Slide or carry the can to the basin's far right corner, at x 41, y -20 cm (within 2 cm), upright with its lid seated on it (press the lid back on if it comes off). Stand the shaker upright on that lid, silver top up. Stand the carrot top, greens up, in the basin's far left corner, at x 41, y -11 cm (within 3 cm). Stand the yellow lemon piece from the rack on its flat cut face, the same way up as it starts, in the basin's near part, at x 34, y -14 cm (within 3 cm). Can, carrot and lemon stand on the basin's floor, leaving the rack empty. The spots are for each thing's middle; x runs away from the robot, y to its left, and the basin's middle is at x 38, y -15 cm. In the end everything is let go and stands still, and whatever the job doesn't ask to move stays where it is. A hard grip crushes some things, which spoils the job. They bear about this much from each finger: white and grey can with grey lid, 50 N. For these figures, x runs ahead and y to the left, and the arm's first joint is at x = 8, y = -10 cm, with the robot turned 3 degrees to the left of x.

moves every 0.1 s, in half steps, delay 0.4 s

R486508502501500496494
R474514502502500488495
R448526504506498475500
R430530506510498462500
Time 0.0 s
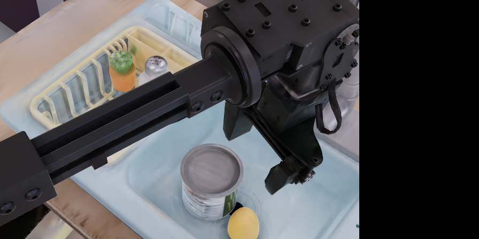C553 R516601313485599503444489582050

R424532505508496462500
R428530507509494464500
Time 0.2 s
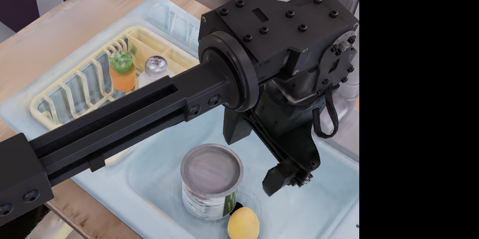C553 R515603313486599504445489583047

R451526507506494475500
R471520506504494487500
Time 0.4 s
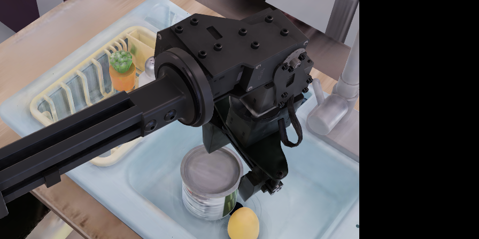C553 R509608314495600507445492583046

R490508503503496493500
hold
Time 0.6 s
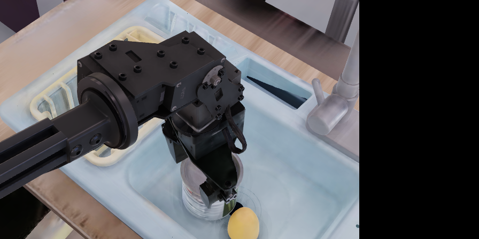C553 R502612314507599509445496584046

R502494500
R502494500
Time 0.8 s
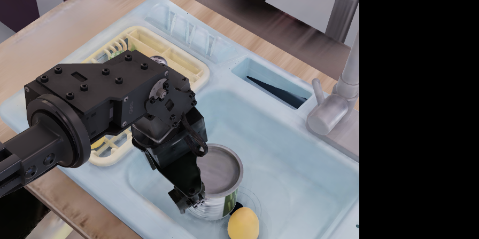C553 R498616315513598511444498583046

R504494499
R502496502
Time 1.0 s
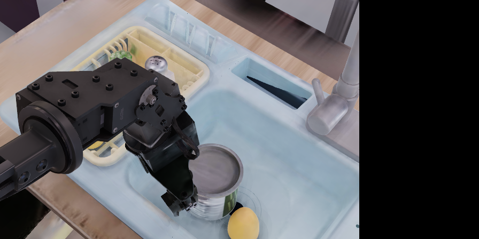C553 R497617315514598512443498582046

hold
hold
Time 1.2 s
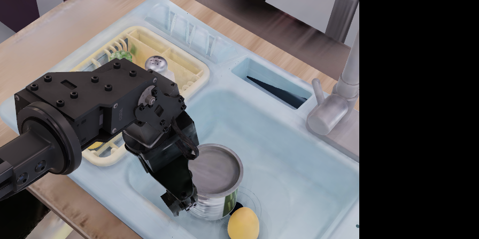C553 R496617315514598512443498582046

hold
hold
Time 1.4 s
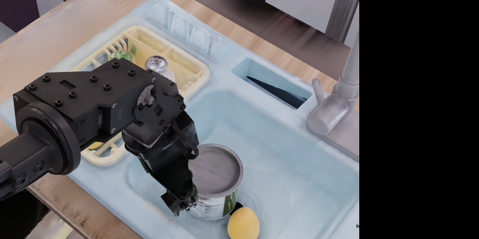C553 R497616315515598512443499582046

R509522503
R515544506
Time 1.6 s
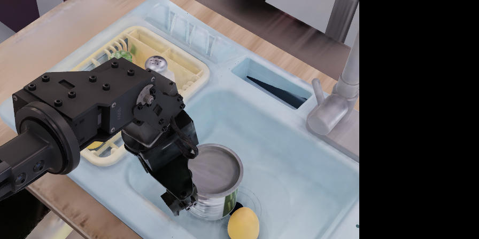C553 R497616315515598512443499582046

R515560504
R519570503494502503500
R527540518496514503500
R530526528493526507500
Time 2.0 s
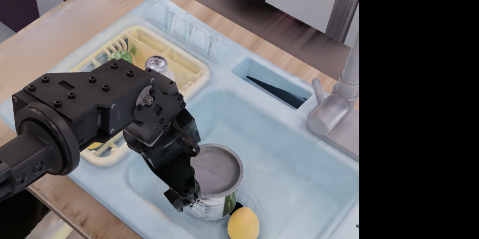C553 R498617316518597515442498582046

R534530525489544510500
R532528524491556509500
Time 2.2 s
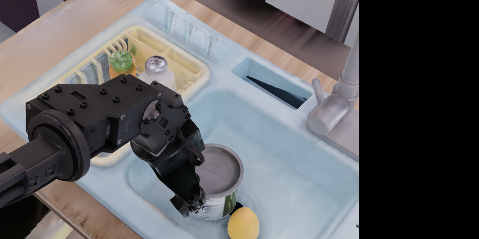C553 R500621318520597517442497582046

R535532517491560509500
R538530510493562509500
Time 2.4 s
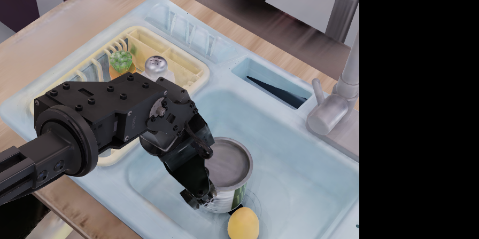C553 R503621321523596518447497585046

R541530502493564509500
R546530495491564507500
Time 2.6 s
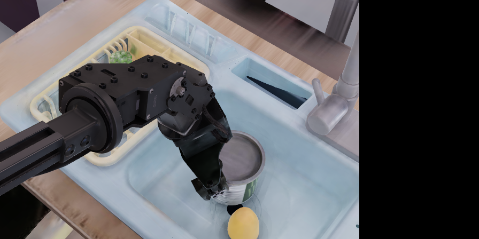C553 R506621323524596513465496593046

R550530484491566505500
R553530476491568507500
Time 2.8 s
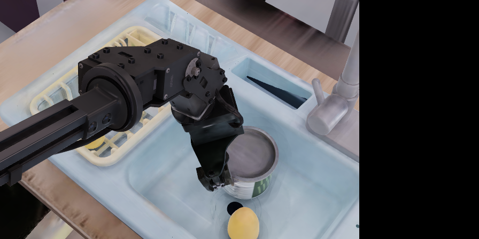C553 R509621326524597509486494599046

R554532468491566507500
R555532463491562505500
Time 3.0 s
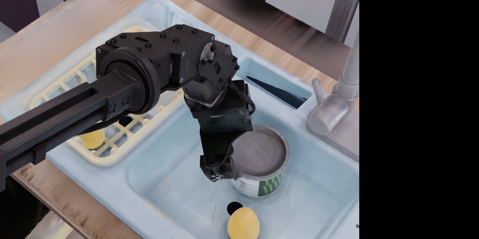C553 R512621328523597506509492599046

R541534465491540505500
R534534469490520503500
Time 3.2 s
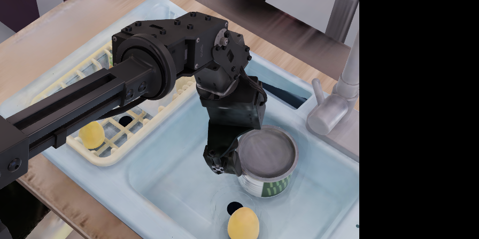C553 R514621329522597501529492595046

R528534470490510503500
R528534472490510503500
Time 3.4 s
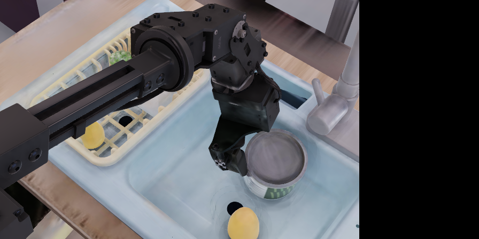C553 R517620329520598497547493588047

R528534472491510505500
R528534470491510505500
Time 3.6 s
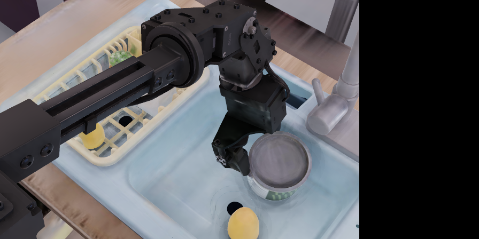C553 R518620329519598496555493583047

R526534472492510503500
R528534470492510503500
R528534470490510503500
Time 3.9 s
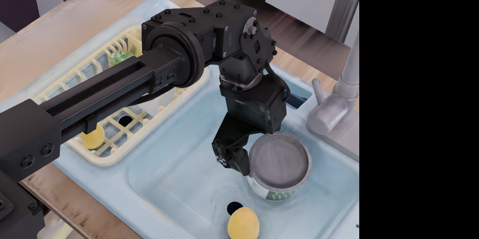C553 R518620329519598495555493583047

R526534472490510503500
R528534470492510503500
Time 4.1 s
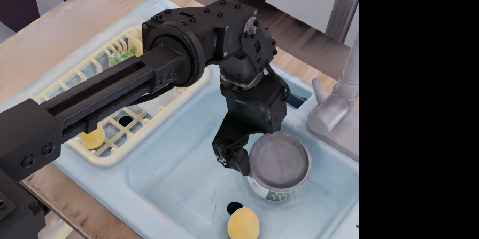C553 R518620329519598495555493583047

R528534470492510503500
R528534472490510503500
R500500500500500500500
hold
R511514490
R511514490
R507506495496504501500
R502498498496506503500
R502496498494508503500
R500500498492508503500
R497498505494508503500
R493496507494510503500
R490496512494510503500
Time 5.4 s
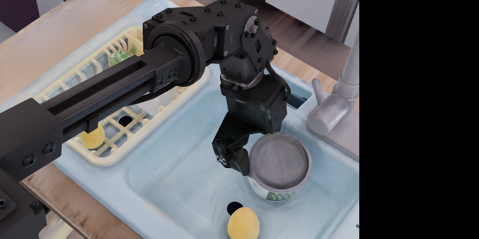C553 R518620329518598494557495582046

R490496512492510503500
R493500507494506503500
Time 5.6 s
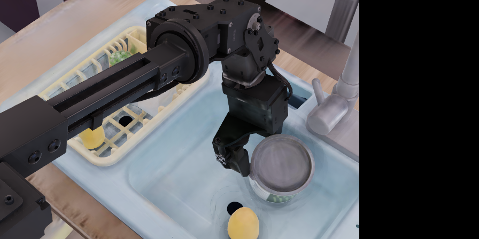C553 R518620328517598491559497580046

R499504504
hold
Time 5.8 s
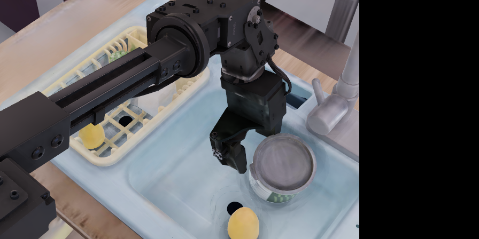C553 R517619329516598489563499578046

hold
hold
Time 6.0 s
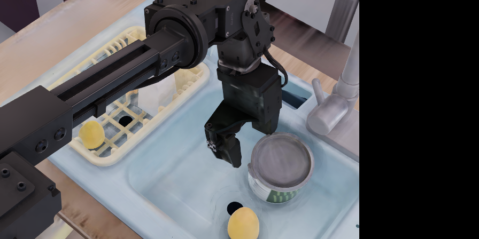C553 R516618330515598486565501576046

hold
hold
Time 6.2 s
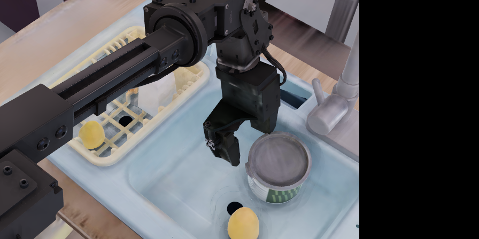C553 R516618330515598486565501576046

hold
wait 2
R491500509506498497500
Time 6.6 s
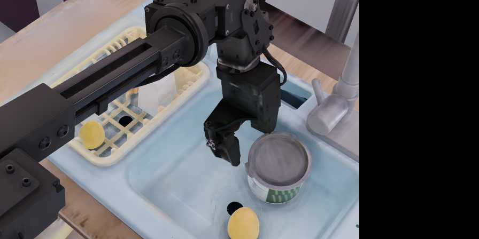C553 R516619330514598485565502576046

R485500519509496495500
R488506516511496492500
R490518512511494492500
R498528502511496490500
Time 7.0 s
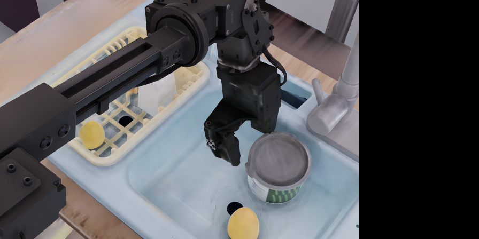C553 R516619330514598486565501576046

R505534495511496490500
R505538493507496495500
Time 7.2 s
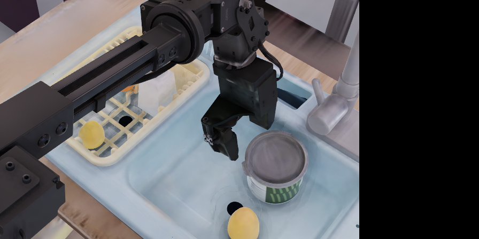C553 R515619333517598489565498576046

R505540491504500497500
R507528491
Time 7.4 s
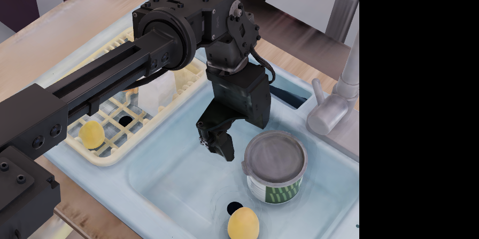C553 R515622334520598493564493577046

R506522489
R507512491
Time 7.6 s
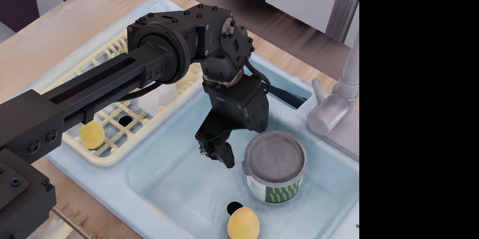C553 R515626334523597497562488578046

R503506491
R501506494
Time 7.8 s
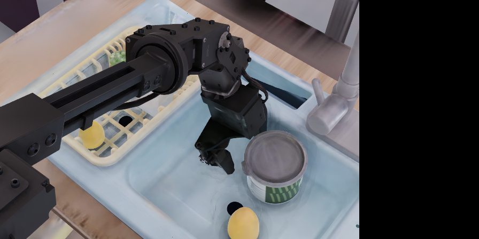C553 R515628334524597499561485578046

R501504494
R503504493
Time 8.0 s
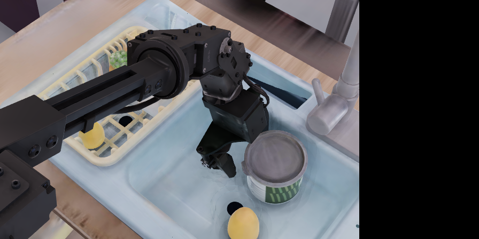C553 R516629334525597500561484578046

R501504494
R501502496
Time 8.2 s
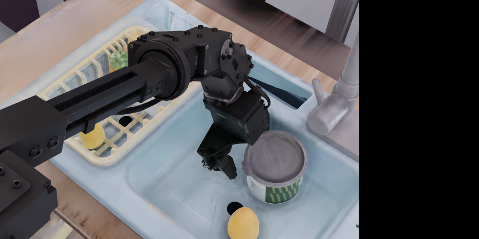C553 R516629334525597500561484577046

hold
hold
hold
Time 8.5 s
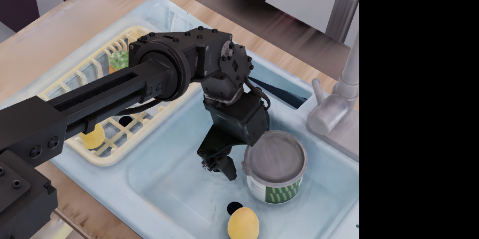C553 R516629333525597500561485577046

hold
hold
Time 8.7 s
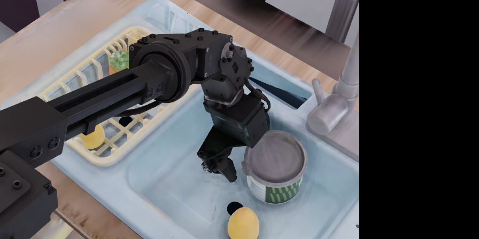C553 R516630333525597499562485577046

R505498495
R511498490
R514494488500504500500
R516492487498506500500
R514494486498508502500
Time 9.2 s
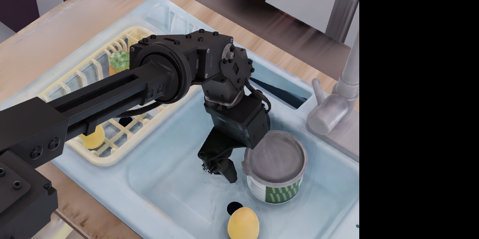C553 R516630333525597499562485577046

R513498482497510505500
R516494483497512505500
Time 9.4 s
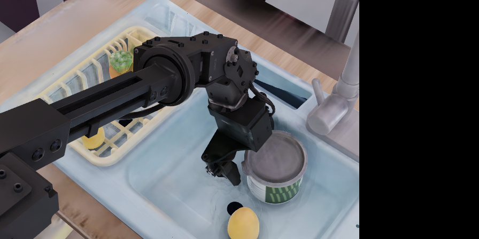C553 R517630332525597499562485577046

R516492483497512505500
R512496486497512505500
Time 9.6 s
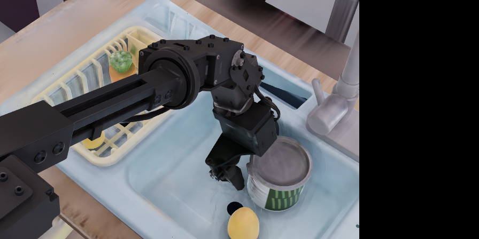C553 R518630330524597497564486575046

R510496486497510505500
R507496495498506502500
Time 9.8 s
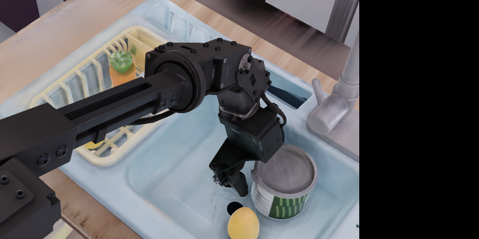C553 R520629328523597495567488574046

R504496501
R501498504
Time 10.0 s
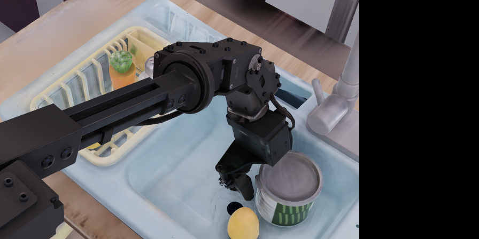C553 R521629326522597492569490571046

hold
hold
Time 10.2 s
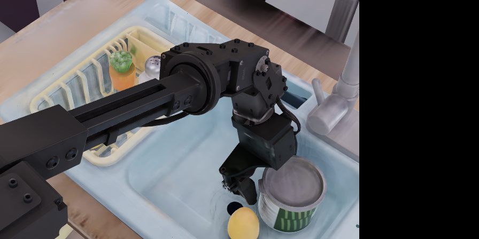C553 R522629325520597490571492570046

hold
hold
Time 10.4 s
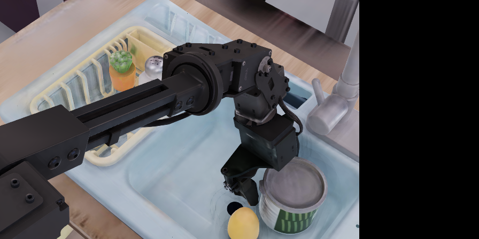C553 R522629325520597490571492570046

hold
R485494519
R467492535
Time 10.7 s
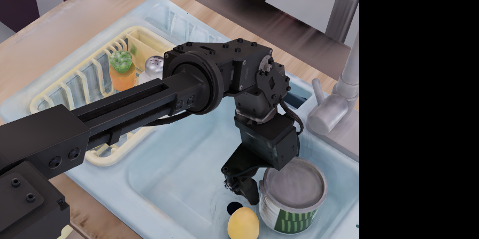C553 R522629325520597490571492570046

R471472533
R479454521502492502500
R468430529505492505500
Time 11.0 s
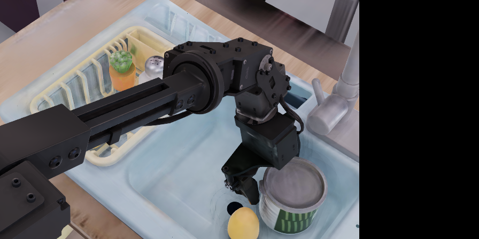C553 R522628325520597490572492569046

R448418544507488509500
R421422568512476514500
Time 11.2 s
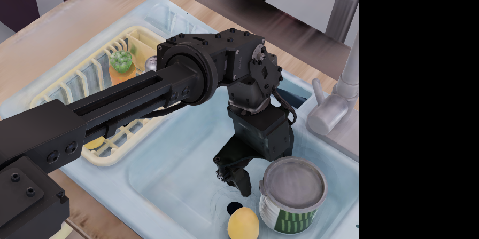C553 R520627327519597489574493567046

R401440584511470521500
R399454582509470521500
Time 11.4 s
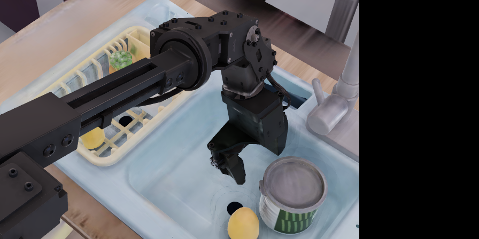C553 R518623329517598487574496568046

R406464575507472519500
R433496553504480514500
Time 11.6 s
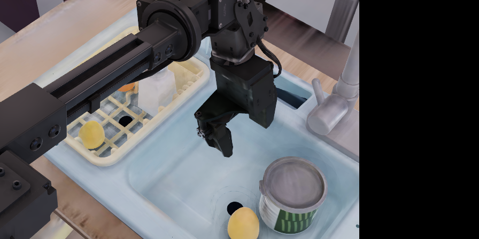C553 R513615334514599490571497570046

R455524535503488508500
R474520516501494504500
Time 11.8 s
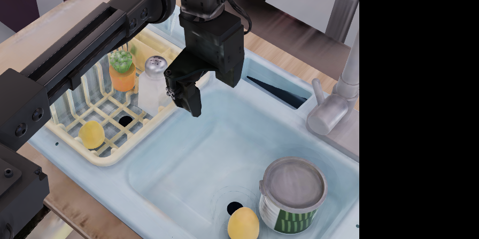C553 R503608341508600496565498576046

R487508506
R490504501
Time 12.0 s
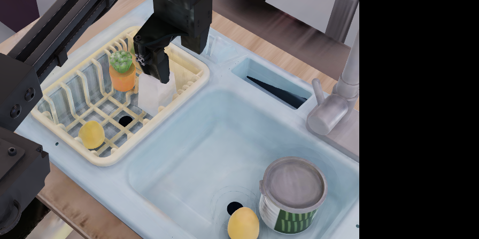C553 R496604347502600499559500581046

R492504501
R492504501
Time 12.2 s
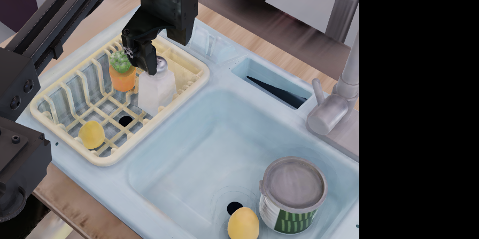C553 R493605350501600501556499583046

R492504501
R494502503
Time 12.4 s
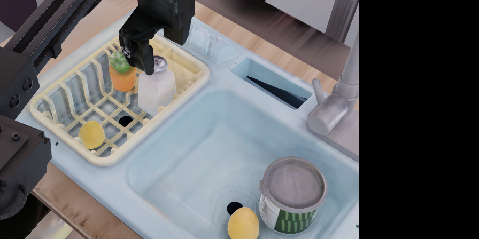C553 R492606351501600500556499583046

R496500503
hold
hold
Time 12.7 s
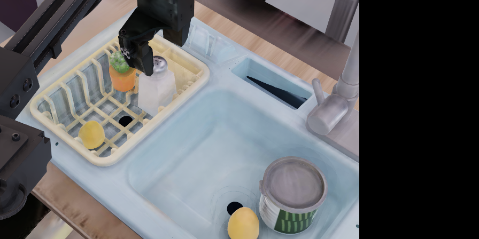C553 R492606351500600500556500583046

hold
hold
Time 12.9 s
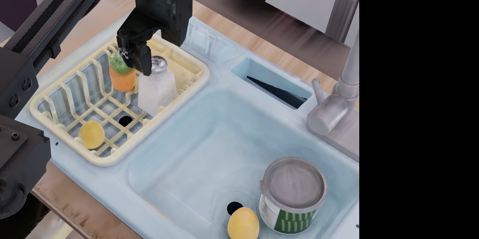C553 R492606351500600500556500583046

R498514500
R500528500
R500536498
R502540498
R502534498
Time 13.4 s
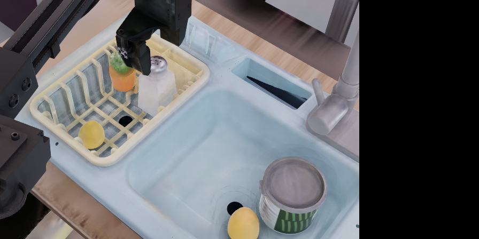C553 R492607351500600501555500583046

R502526498
R504512497
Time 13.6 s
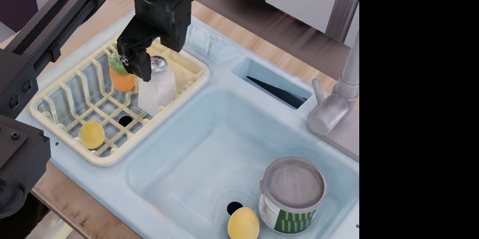C553 R491610351500600501555499583046

R504504497
hold
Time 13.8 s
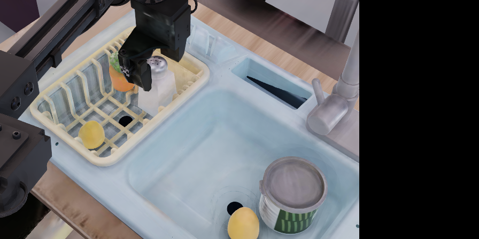C553 R491614351500600501555499583046

hold
R502500500500500500494
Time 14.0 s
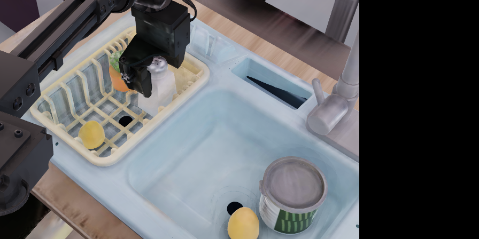C553 R491616351500600501555499584046

R502500498500500500494
R502500498500500500488
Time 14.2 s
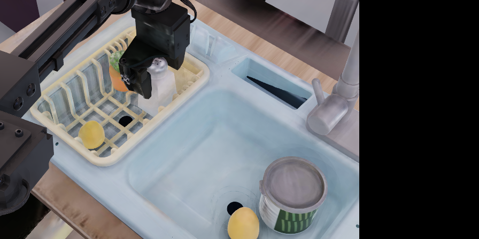C553 R491616351500600500555500584046

R502500500500500500488
R502498500500500500488
R502498500500500500488
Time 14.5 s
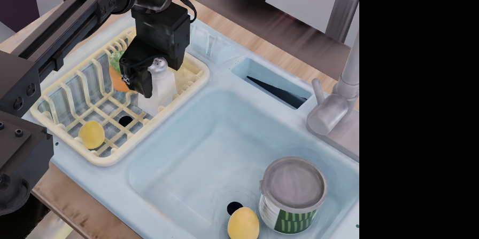C553 R491616351500600500555500584042

R500500500500500500488
R500500500500500500488
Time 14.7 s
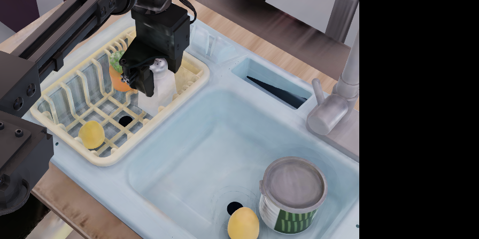C553 R491616351500600500555500584034

R502500500500500500494
R500500500500500500494
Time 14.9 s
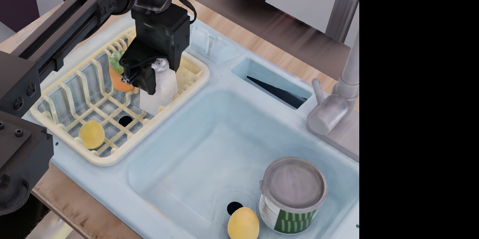C553 R491616351500600500555500584029

R500476500500500500494
R498450502500500500504
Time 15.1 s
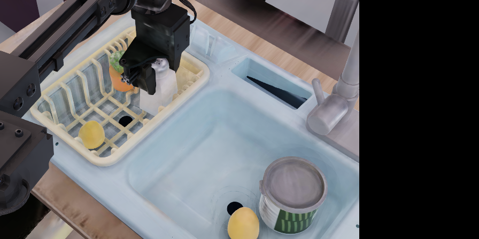C553 R491616351500600500555500584029

R504428499
R511418494502496498500
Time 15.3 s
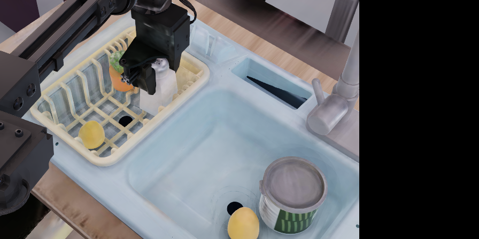C553 R491616351500600500555500584029

R534434473502478498500
R558454453504464497500
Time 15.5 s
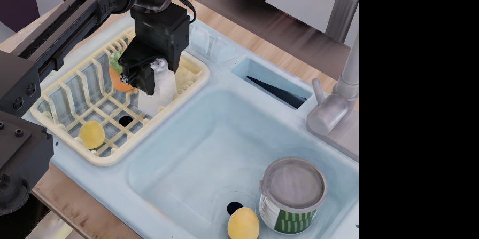C553 R491614350499600498555502583029

R582474429502448498500
R596488415502432498500
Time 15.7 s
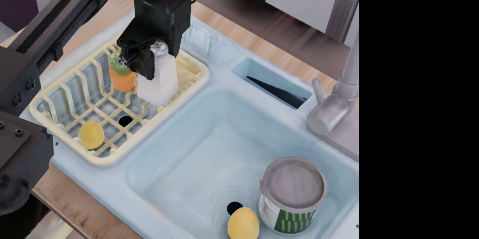C553 R491608350498600497555503584029

R601492408502428498500
R603490408502428500500
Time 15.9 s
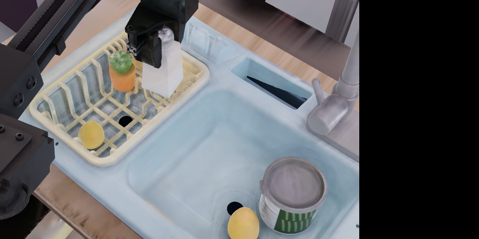C553 R494603348498600497543504590029

R596510415502440500500
R587534418500452500500
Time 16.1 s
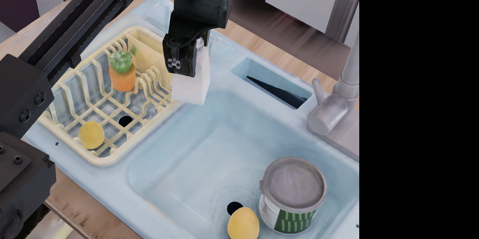C553 R503600341499600498518502598029

R558544443500474498500
R531546465500494500500
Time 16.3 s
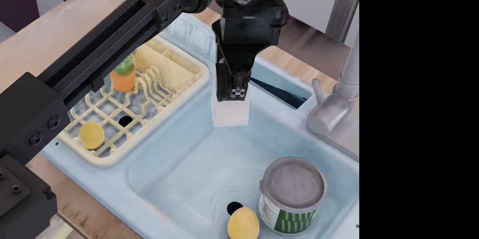C553 R513600332499600498486502599029

R510538486
R501528496
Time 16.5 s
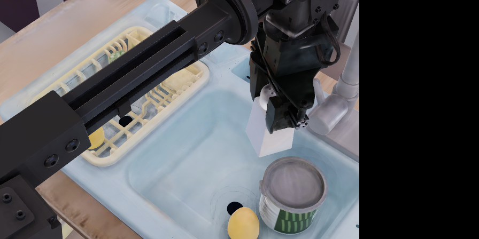C553 R522601324500600500463500593029

R500516498
R500506498
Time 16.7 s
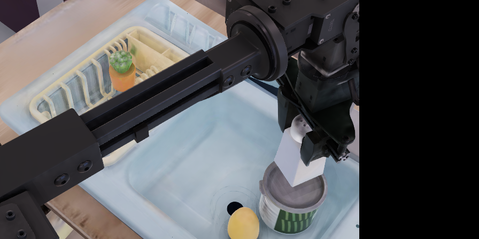C553 R528605319502600500457500590029

hold
hold
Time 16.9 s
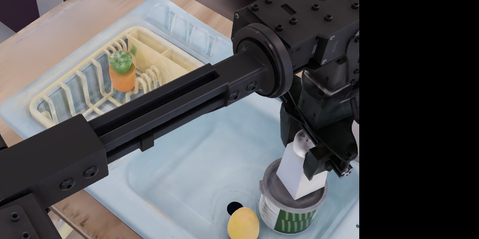C553 R528608318501600500456500590029

R502498498498498500517
R502494498500498500517
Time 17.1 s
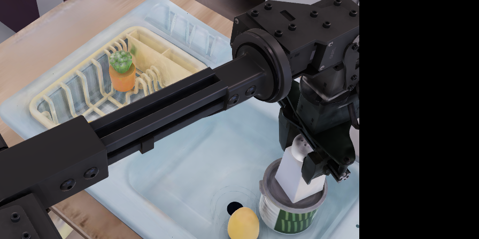C553 R528609318501600500456500590029

R500476502500500500510
R500460502
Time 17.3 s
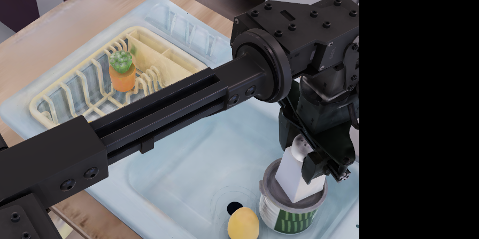C553 R528609318501600500456500590029

R494442511500502498500
R484430517500506498500
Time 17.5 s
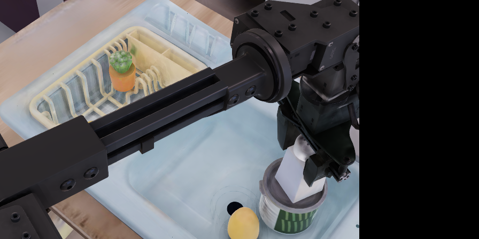C553 R528609318501600500456500590039

R459440537500518498500
R436456556502526498500
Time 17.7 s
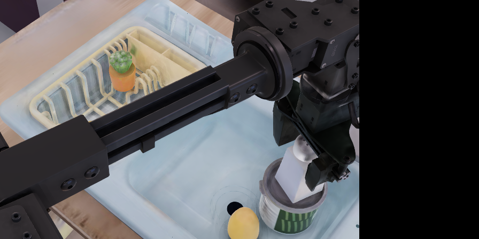C553 R528607318500600499456501590045

R414486574502538498500
R401512584500550498500
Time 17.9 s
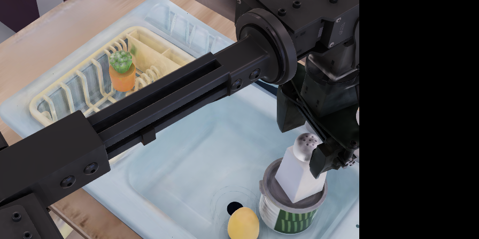C553 R527601318499600499458500591045

R396528588500550498500
R394540589498552498500
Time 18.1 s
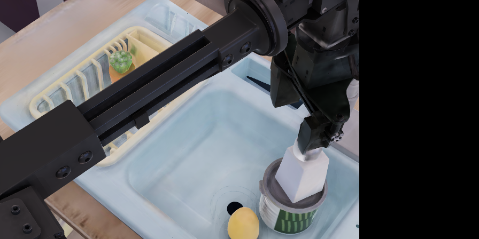C553 R523597322498600499468501595045

R395540585498550498500
R393538583500546498500
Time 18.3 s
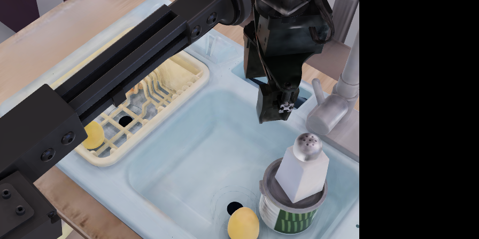C553 R515596329499600499488500599045

R406542577498536500500
R418542571496524501500
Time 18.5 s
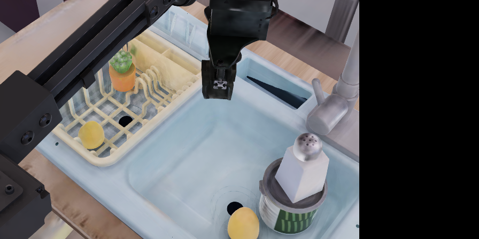C553 R505599338499600501512500599045

R444540545498514498500
R463542522500504498500
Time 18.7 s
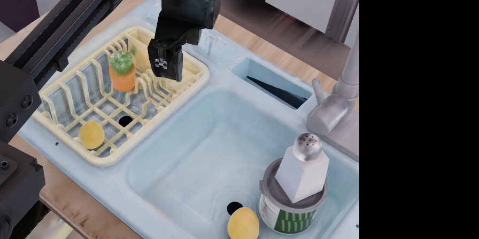C553 R495602346499600502533498594045

R481520509
R492506501
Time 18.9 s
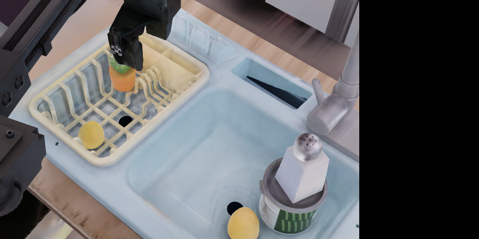C553 R487607353498600500547501589045

hold
hold
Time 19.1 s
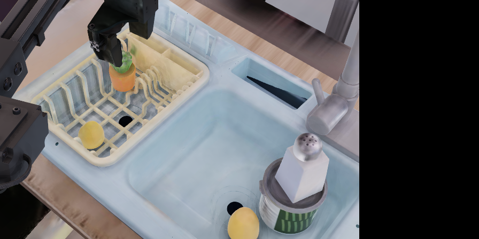C553 R482611358499600501550500586045

hold
R496502501
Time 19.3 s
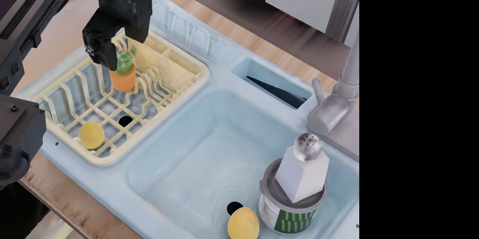C553 R481612358499600501551500586045

hold
hold
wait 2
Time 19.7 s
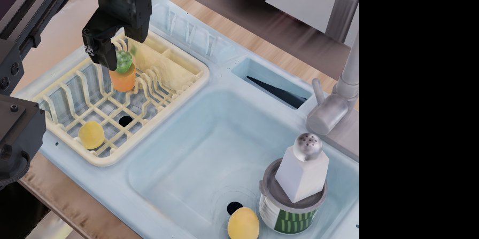C553 R481612358499600501551500586045

hold
R500512500
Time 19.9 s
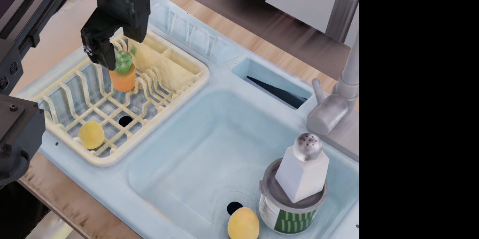C553 R481612358499600501551500586045

R500524500
R502528498
R502526498
R502514498
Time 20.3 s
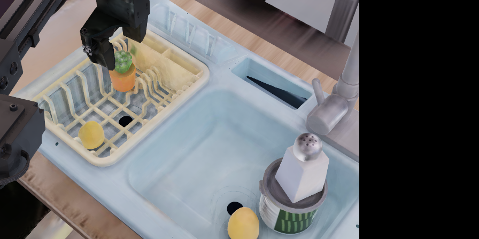C553 R480613358499600501551500586045

hold
hold
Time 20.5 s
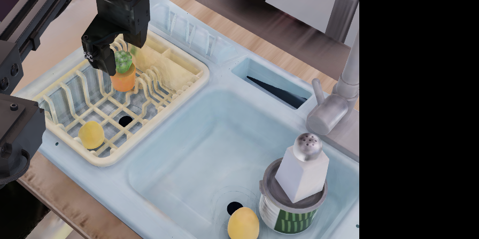C553 R480615358499600501551499586045

hold
R502500500500500500494
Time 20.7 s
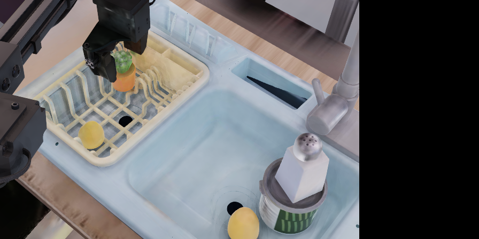C553 R480618358499600501551500586045

R502500500500500500494
R502500500500500500488
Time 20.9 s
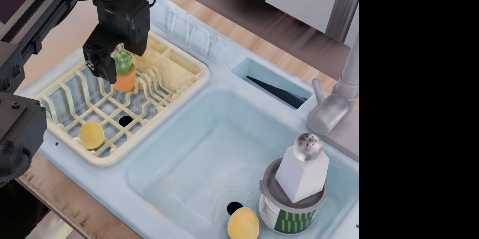C553 R480618358499600501551500586045

R502500500500500500488
R500500500500500500488
R500500500500500500488
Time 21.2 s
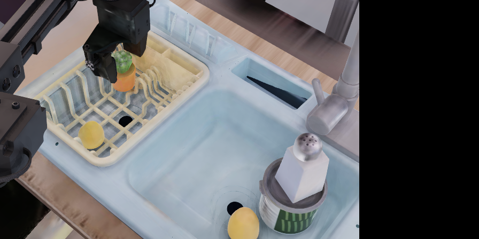C553 R480618358499600501551500586041

R500500500500500500488
R500500500500500500488
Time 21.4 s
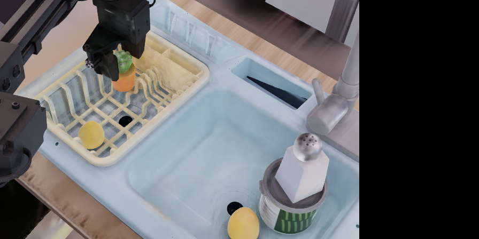C553 R480618358499600501551500586033

R500500500500500500488
R500500502500500500494
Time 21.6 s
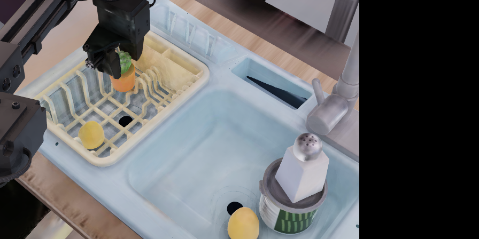C553 R480618358499600501551500586027

R500500500500500500494
R500474500500500500494
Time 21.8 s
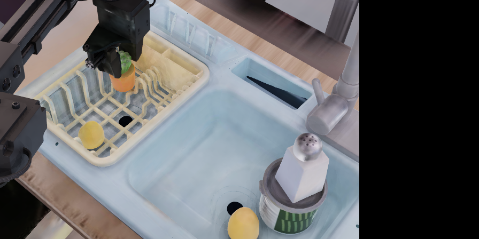C553 R480618358499600501551500586025

R500448502500500500504
R508430499502498500500
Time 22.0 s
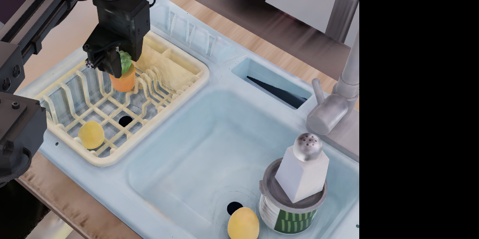C553 R480618358499600501551500586024

R515422494502496500500
R538444470502480500500
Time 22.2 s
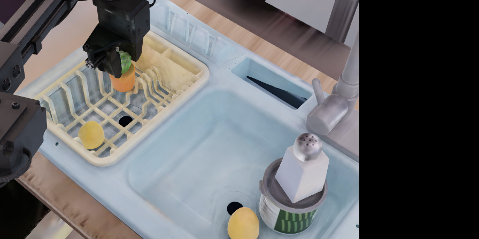C553 R480618358499600500551501586024

R563470448504468499500
R588484428504456497500
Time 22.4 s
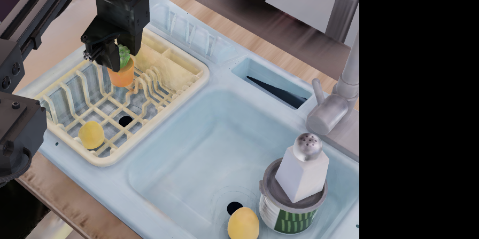C553 R480613358498600498551503586024

R601494416502442498500
R599504418502448500500
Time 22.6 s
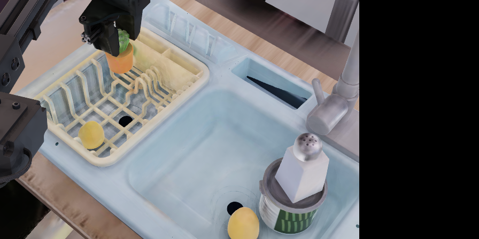C553 R481607357498600498545503589024

R594512423502456500500
R572548441502472498500
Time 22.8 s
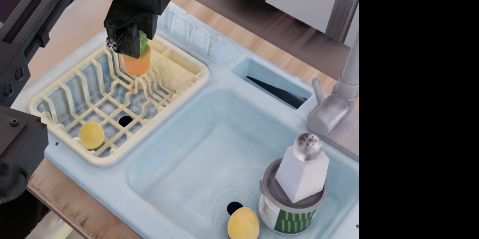C553 R488605351498600498529502596024

R552580456502486498500
R526578472498492500500
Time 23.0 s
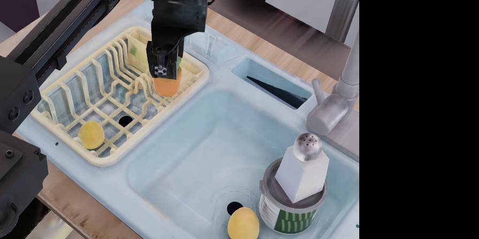C553 R498605344498600499505502600024

R514564484
R505544491
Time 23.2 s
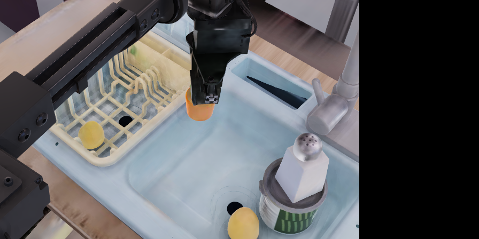C553 R506608337499600500489500599024

R501532494
R504514497
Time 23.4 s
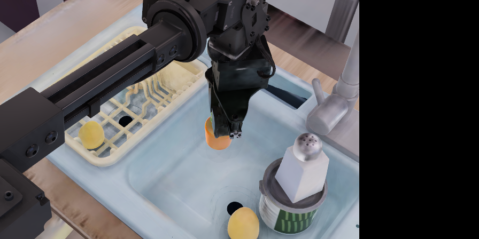C553 R510616333500600501484499599024

R504504497
R502502498
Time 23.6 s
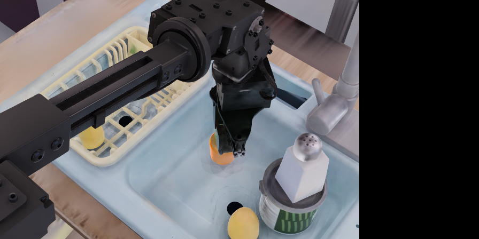C553 R511622332501600501484499599024

R501502496
R503504495
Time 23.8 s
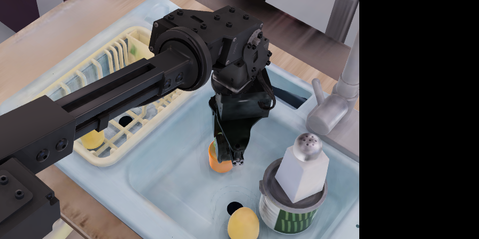C553 R511624332500600501484499599024

R502504498
R502502498
R502502498
hold
R502498500500500500522
R502494498500500500522
R494470503500498502513
R489444510
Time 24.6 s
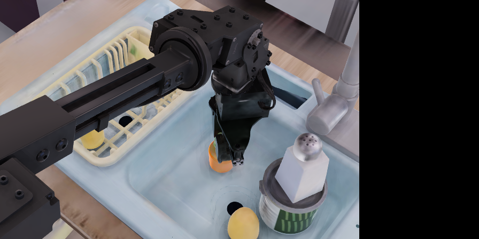C553 R511624332500600501484499599024

R455436513502482498500
R419440514504464497500
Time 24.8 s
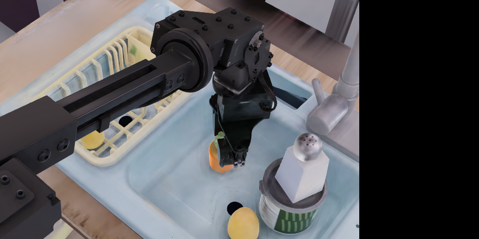C553 R512624332500600501484499599038

R382452522506438497500
R360470525504422499500
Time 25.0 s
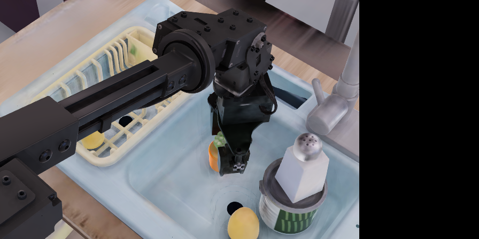C553 R511623331498600498484502599045

R360490527502424500500
R369500528502434500500
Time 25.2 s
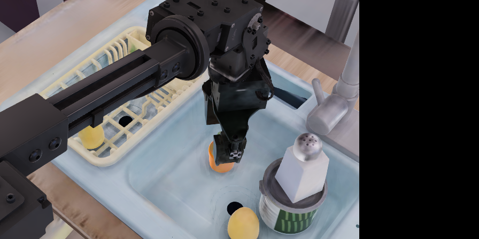C553 R507618332498600498478502597045

R406514520504456499500
R441526513504476499500
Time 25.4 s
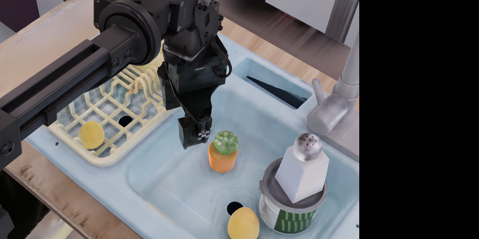C553 R496615333499600499456501590045

R470514504500490500500
R486500502
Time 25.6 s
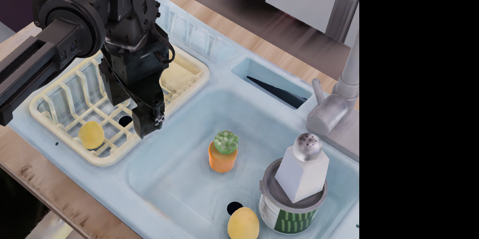C553 R484615336499600498436501576045

R490494501
R492494501
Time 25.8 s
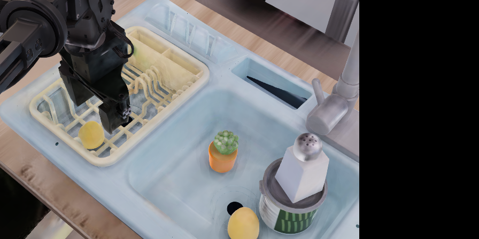C553 R476617337500600499426500568045

R492494501
R492494501
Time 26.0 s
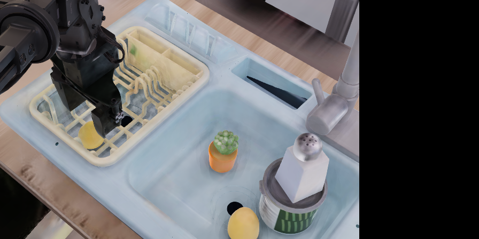C553 R475619337500600499425500566045

R494494503
R496496501
hold
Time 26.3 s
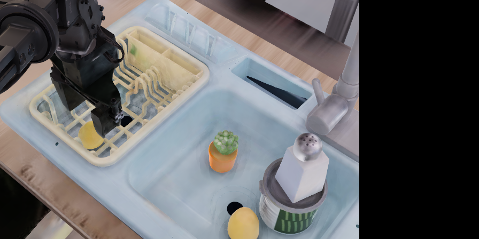C553 R475619337500600499425500566045

hold
hold
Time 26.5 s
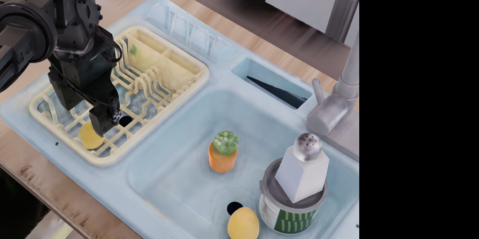C553 R474619338500600499424500565045

R500520500
R502542500
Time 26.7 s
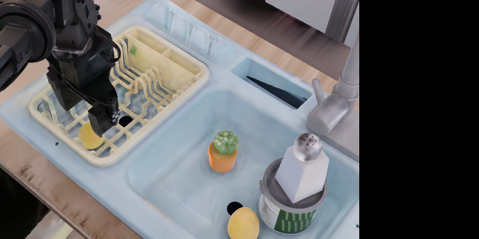C553 R474619337500600499424501565045

R502546498
R503540495
R504524497
R504510497
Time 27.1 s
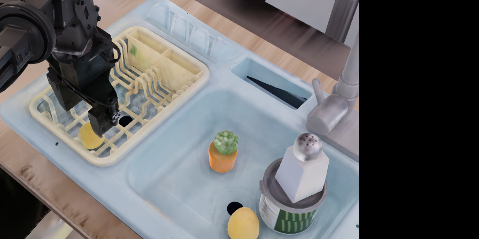C553 R474620338500600500424500565045

R504504499
R504504499
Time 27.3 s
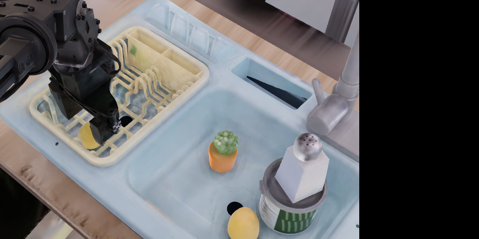C553 R474624338500600501424500565045

R504506499
R502504500
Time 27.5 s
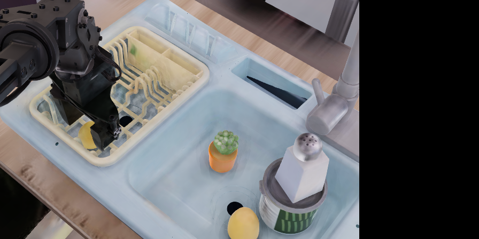C553 R474625338500600500424500565045

hold
hold
hold
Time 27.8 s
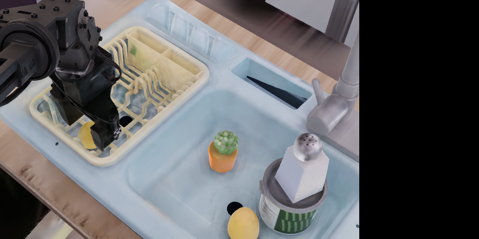C553 R474626338500600500424500565045

hold
hold
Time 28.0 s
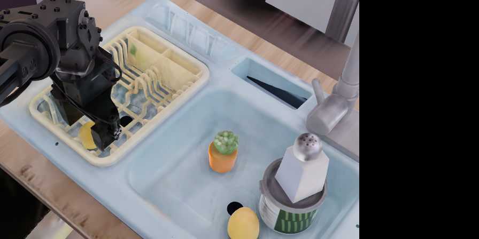C553 R474626338500600500424500565045

R500500500500500500494
R500500500500500500494
R500500500500500500488
R500500500500500500488
R500500500500500500488
R500500500500500500488
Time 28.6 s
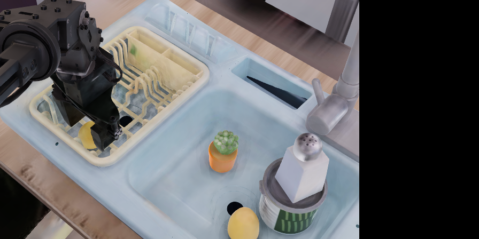C553 R474626338500600500424500565041

R500500500500500500488
R500500500500500500488
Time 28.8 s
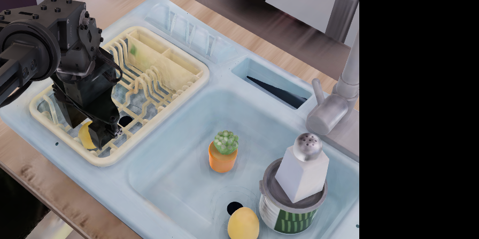C553 R474626338500600500424500565033

R500500500500500500488
R500500500500500500488
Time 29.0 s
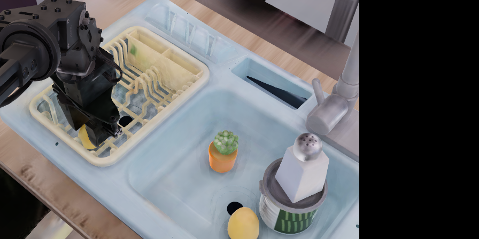C553 R474626338500600500424500565025

R500500500500500500494
R500500500500500500494
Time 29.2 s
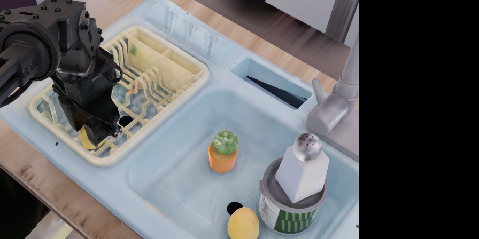C553 R474626338500600500424500565022

R502470500500500500494
R504440501500500500504
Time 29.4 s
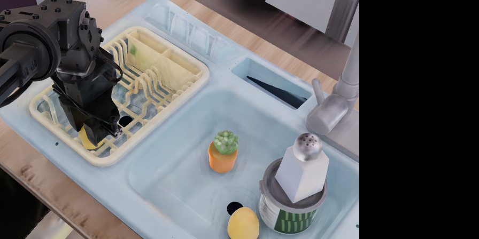C553 R474626338500600500424500565021

R515414494
R524398486506502499500
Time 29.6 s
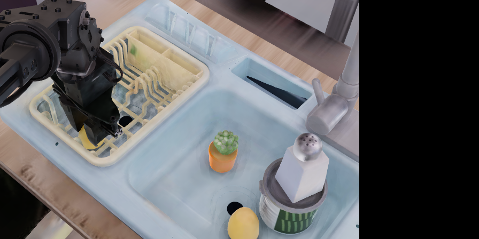C553 R474626338500600500424500565021

R546416467508508499500
R564440452506512499500
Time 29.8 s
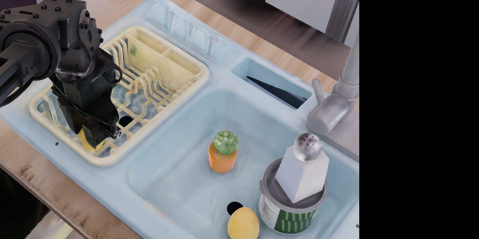C553 R474624336499600497424502565021

R585486431504518499500
R597520421504522497500
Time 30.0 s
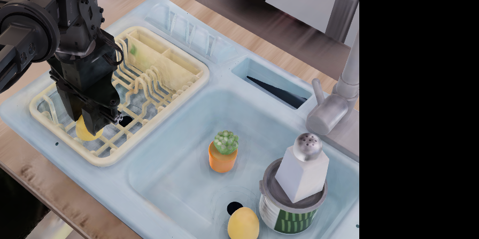C553 R475616336499600495424502565021

R595552419502524498500
R590574424502522500500
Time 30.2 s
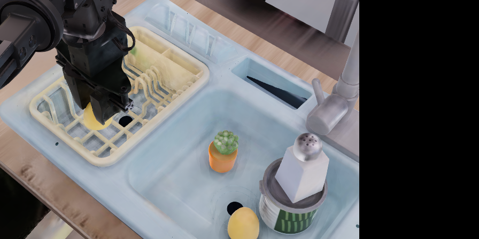C553 R480609332499600497425501566021

R557576447500516500500
R528572470498510500500
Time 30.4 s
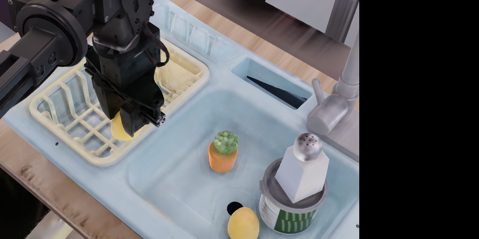C553 R488609326499600499428500569021

R508554487
R501536494
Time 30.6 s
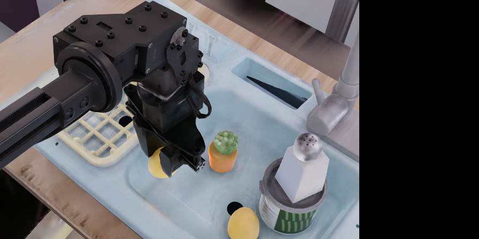C553 R498615319500600500432500573021

R500516498
R500504500
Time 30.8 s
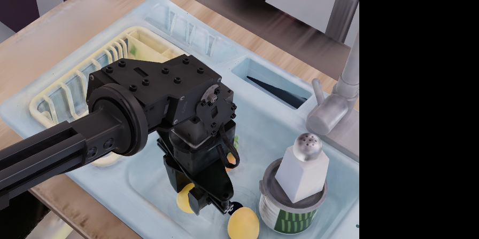C553 R503622314502600501436500577021

hold
hold
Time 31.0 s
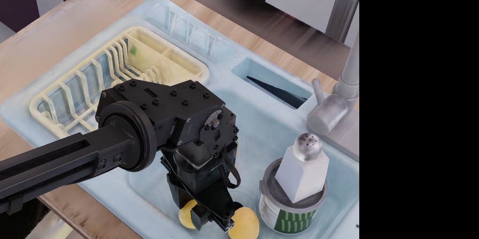C553 R503627313501600500436500577021

R500498498500500500529
R500494500500500500529
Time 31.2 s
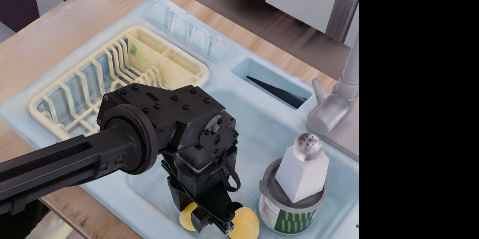C553 R503628313501600501436500577021

R502476502500500500519
R503460504
R503438506
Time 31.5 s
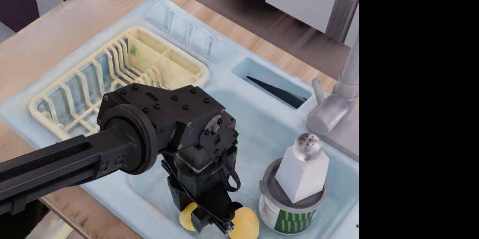C553 R503628313501600501436500577026

R503422506
R503414506
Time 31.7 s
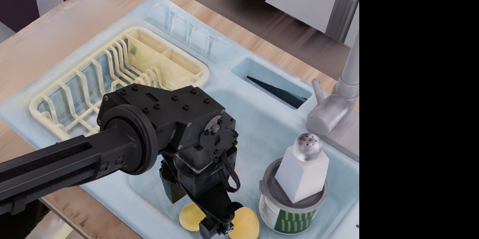C553 R503628313500600500436500577048

R501416504
R500436502
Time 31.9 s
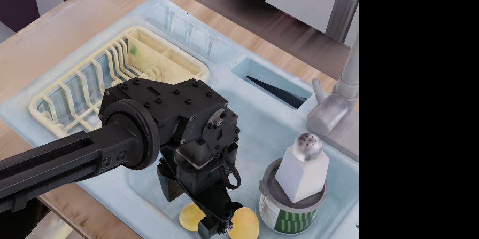C553 R503625312498600497437501577049

R500454502
R499474504
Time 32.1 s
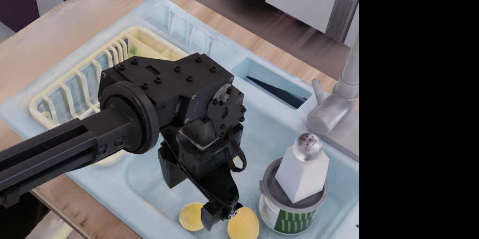C553 R503618312498600497437501578049

R499486504
R496490503
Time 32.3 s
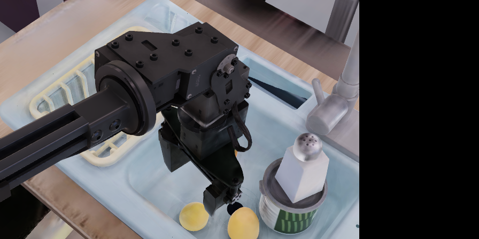C553 R503611312498600498437501578049

R496490503
R496490503
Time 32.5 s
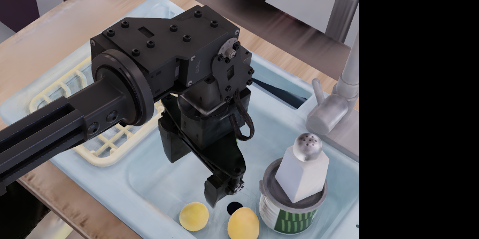C553 R504608312498600498437500578049

R498492502
R498494502
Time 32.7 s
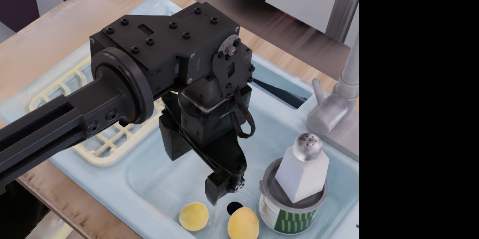C553 R504607313499600498437500578049

R498496502
hold
hold
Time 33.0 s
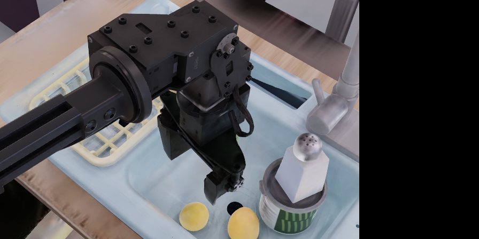C553 R503607313499600498437500578049

hold
hold
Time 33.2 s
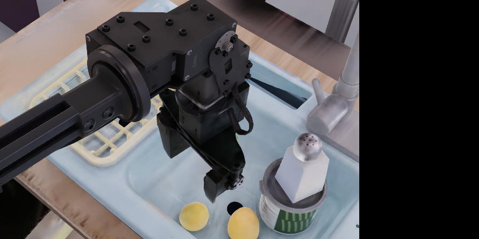C553 R503606313499600499437500577049

hold
hold
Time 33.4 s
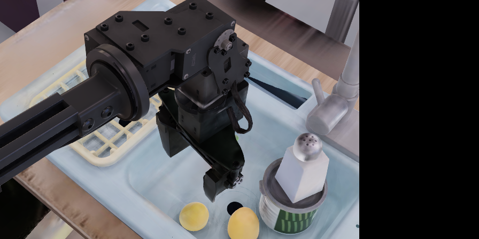C553 R503606313499600499436500577049

hold
hold
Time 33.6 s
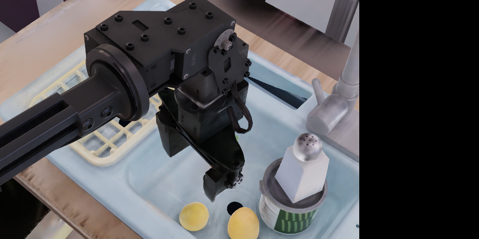C553 R503606313499600499436500577049

hold
hold
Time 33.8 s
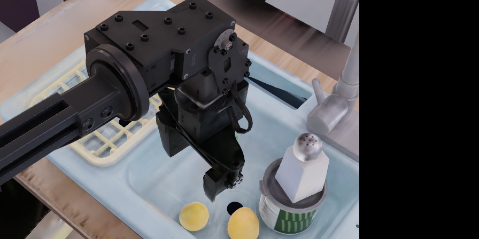C553 R503606313499600499436500577049

hold
hold
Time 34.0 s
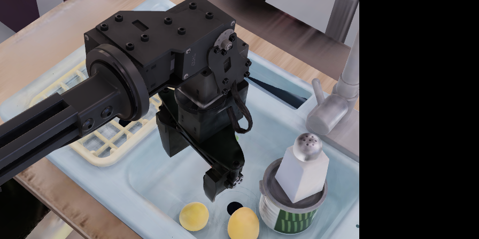C553 R503606313499600499436500577049

hold
hold
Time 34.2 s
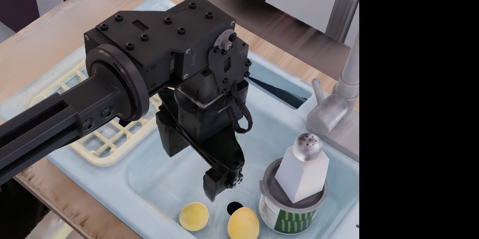C553 R503606313499600499436500577049

done
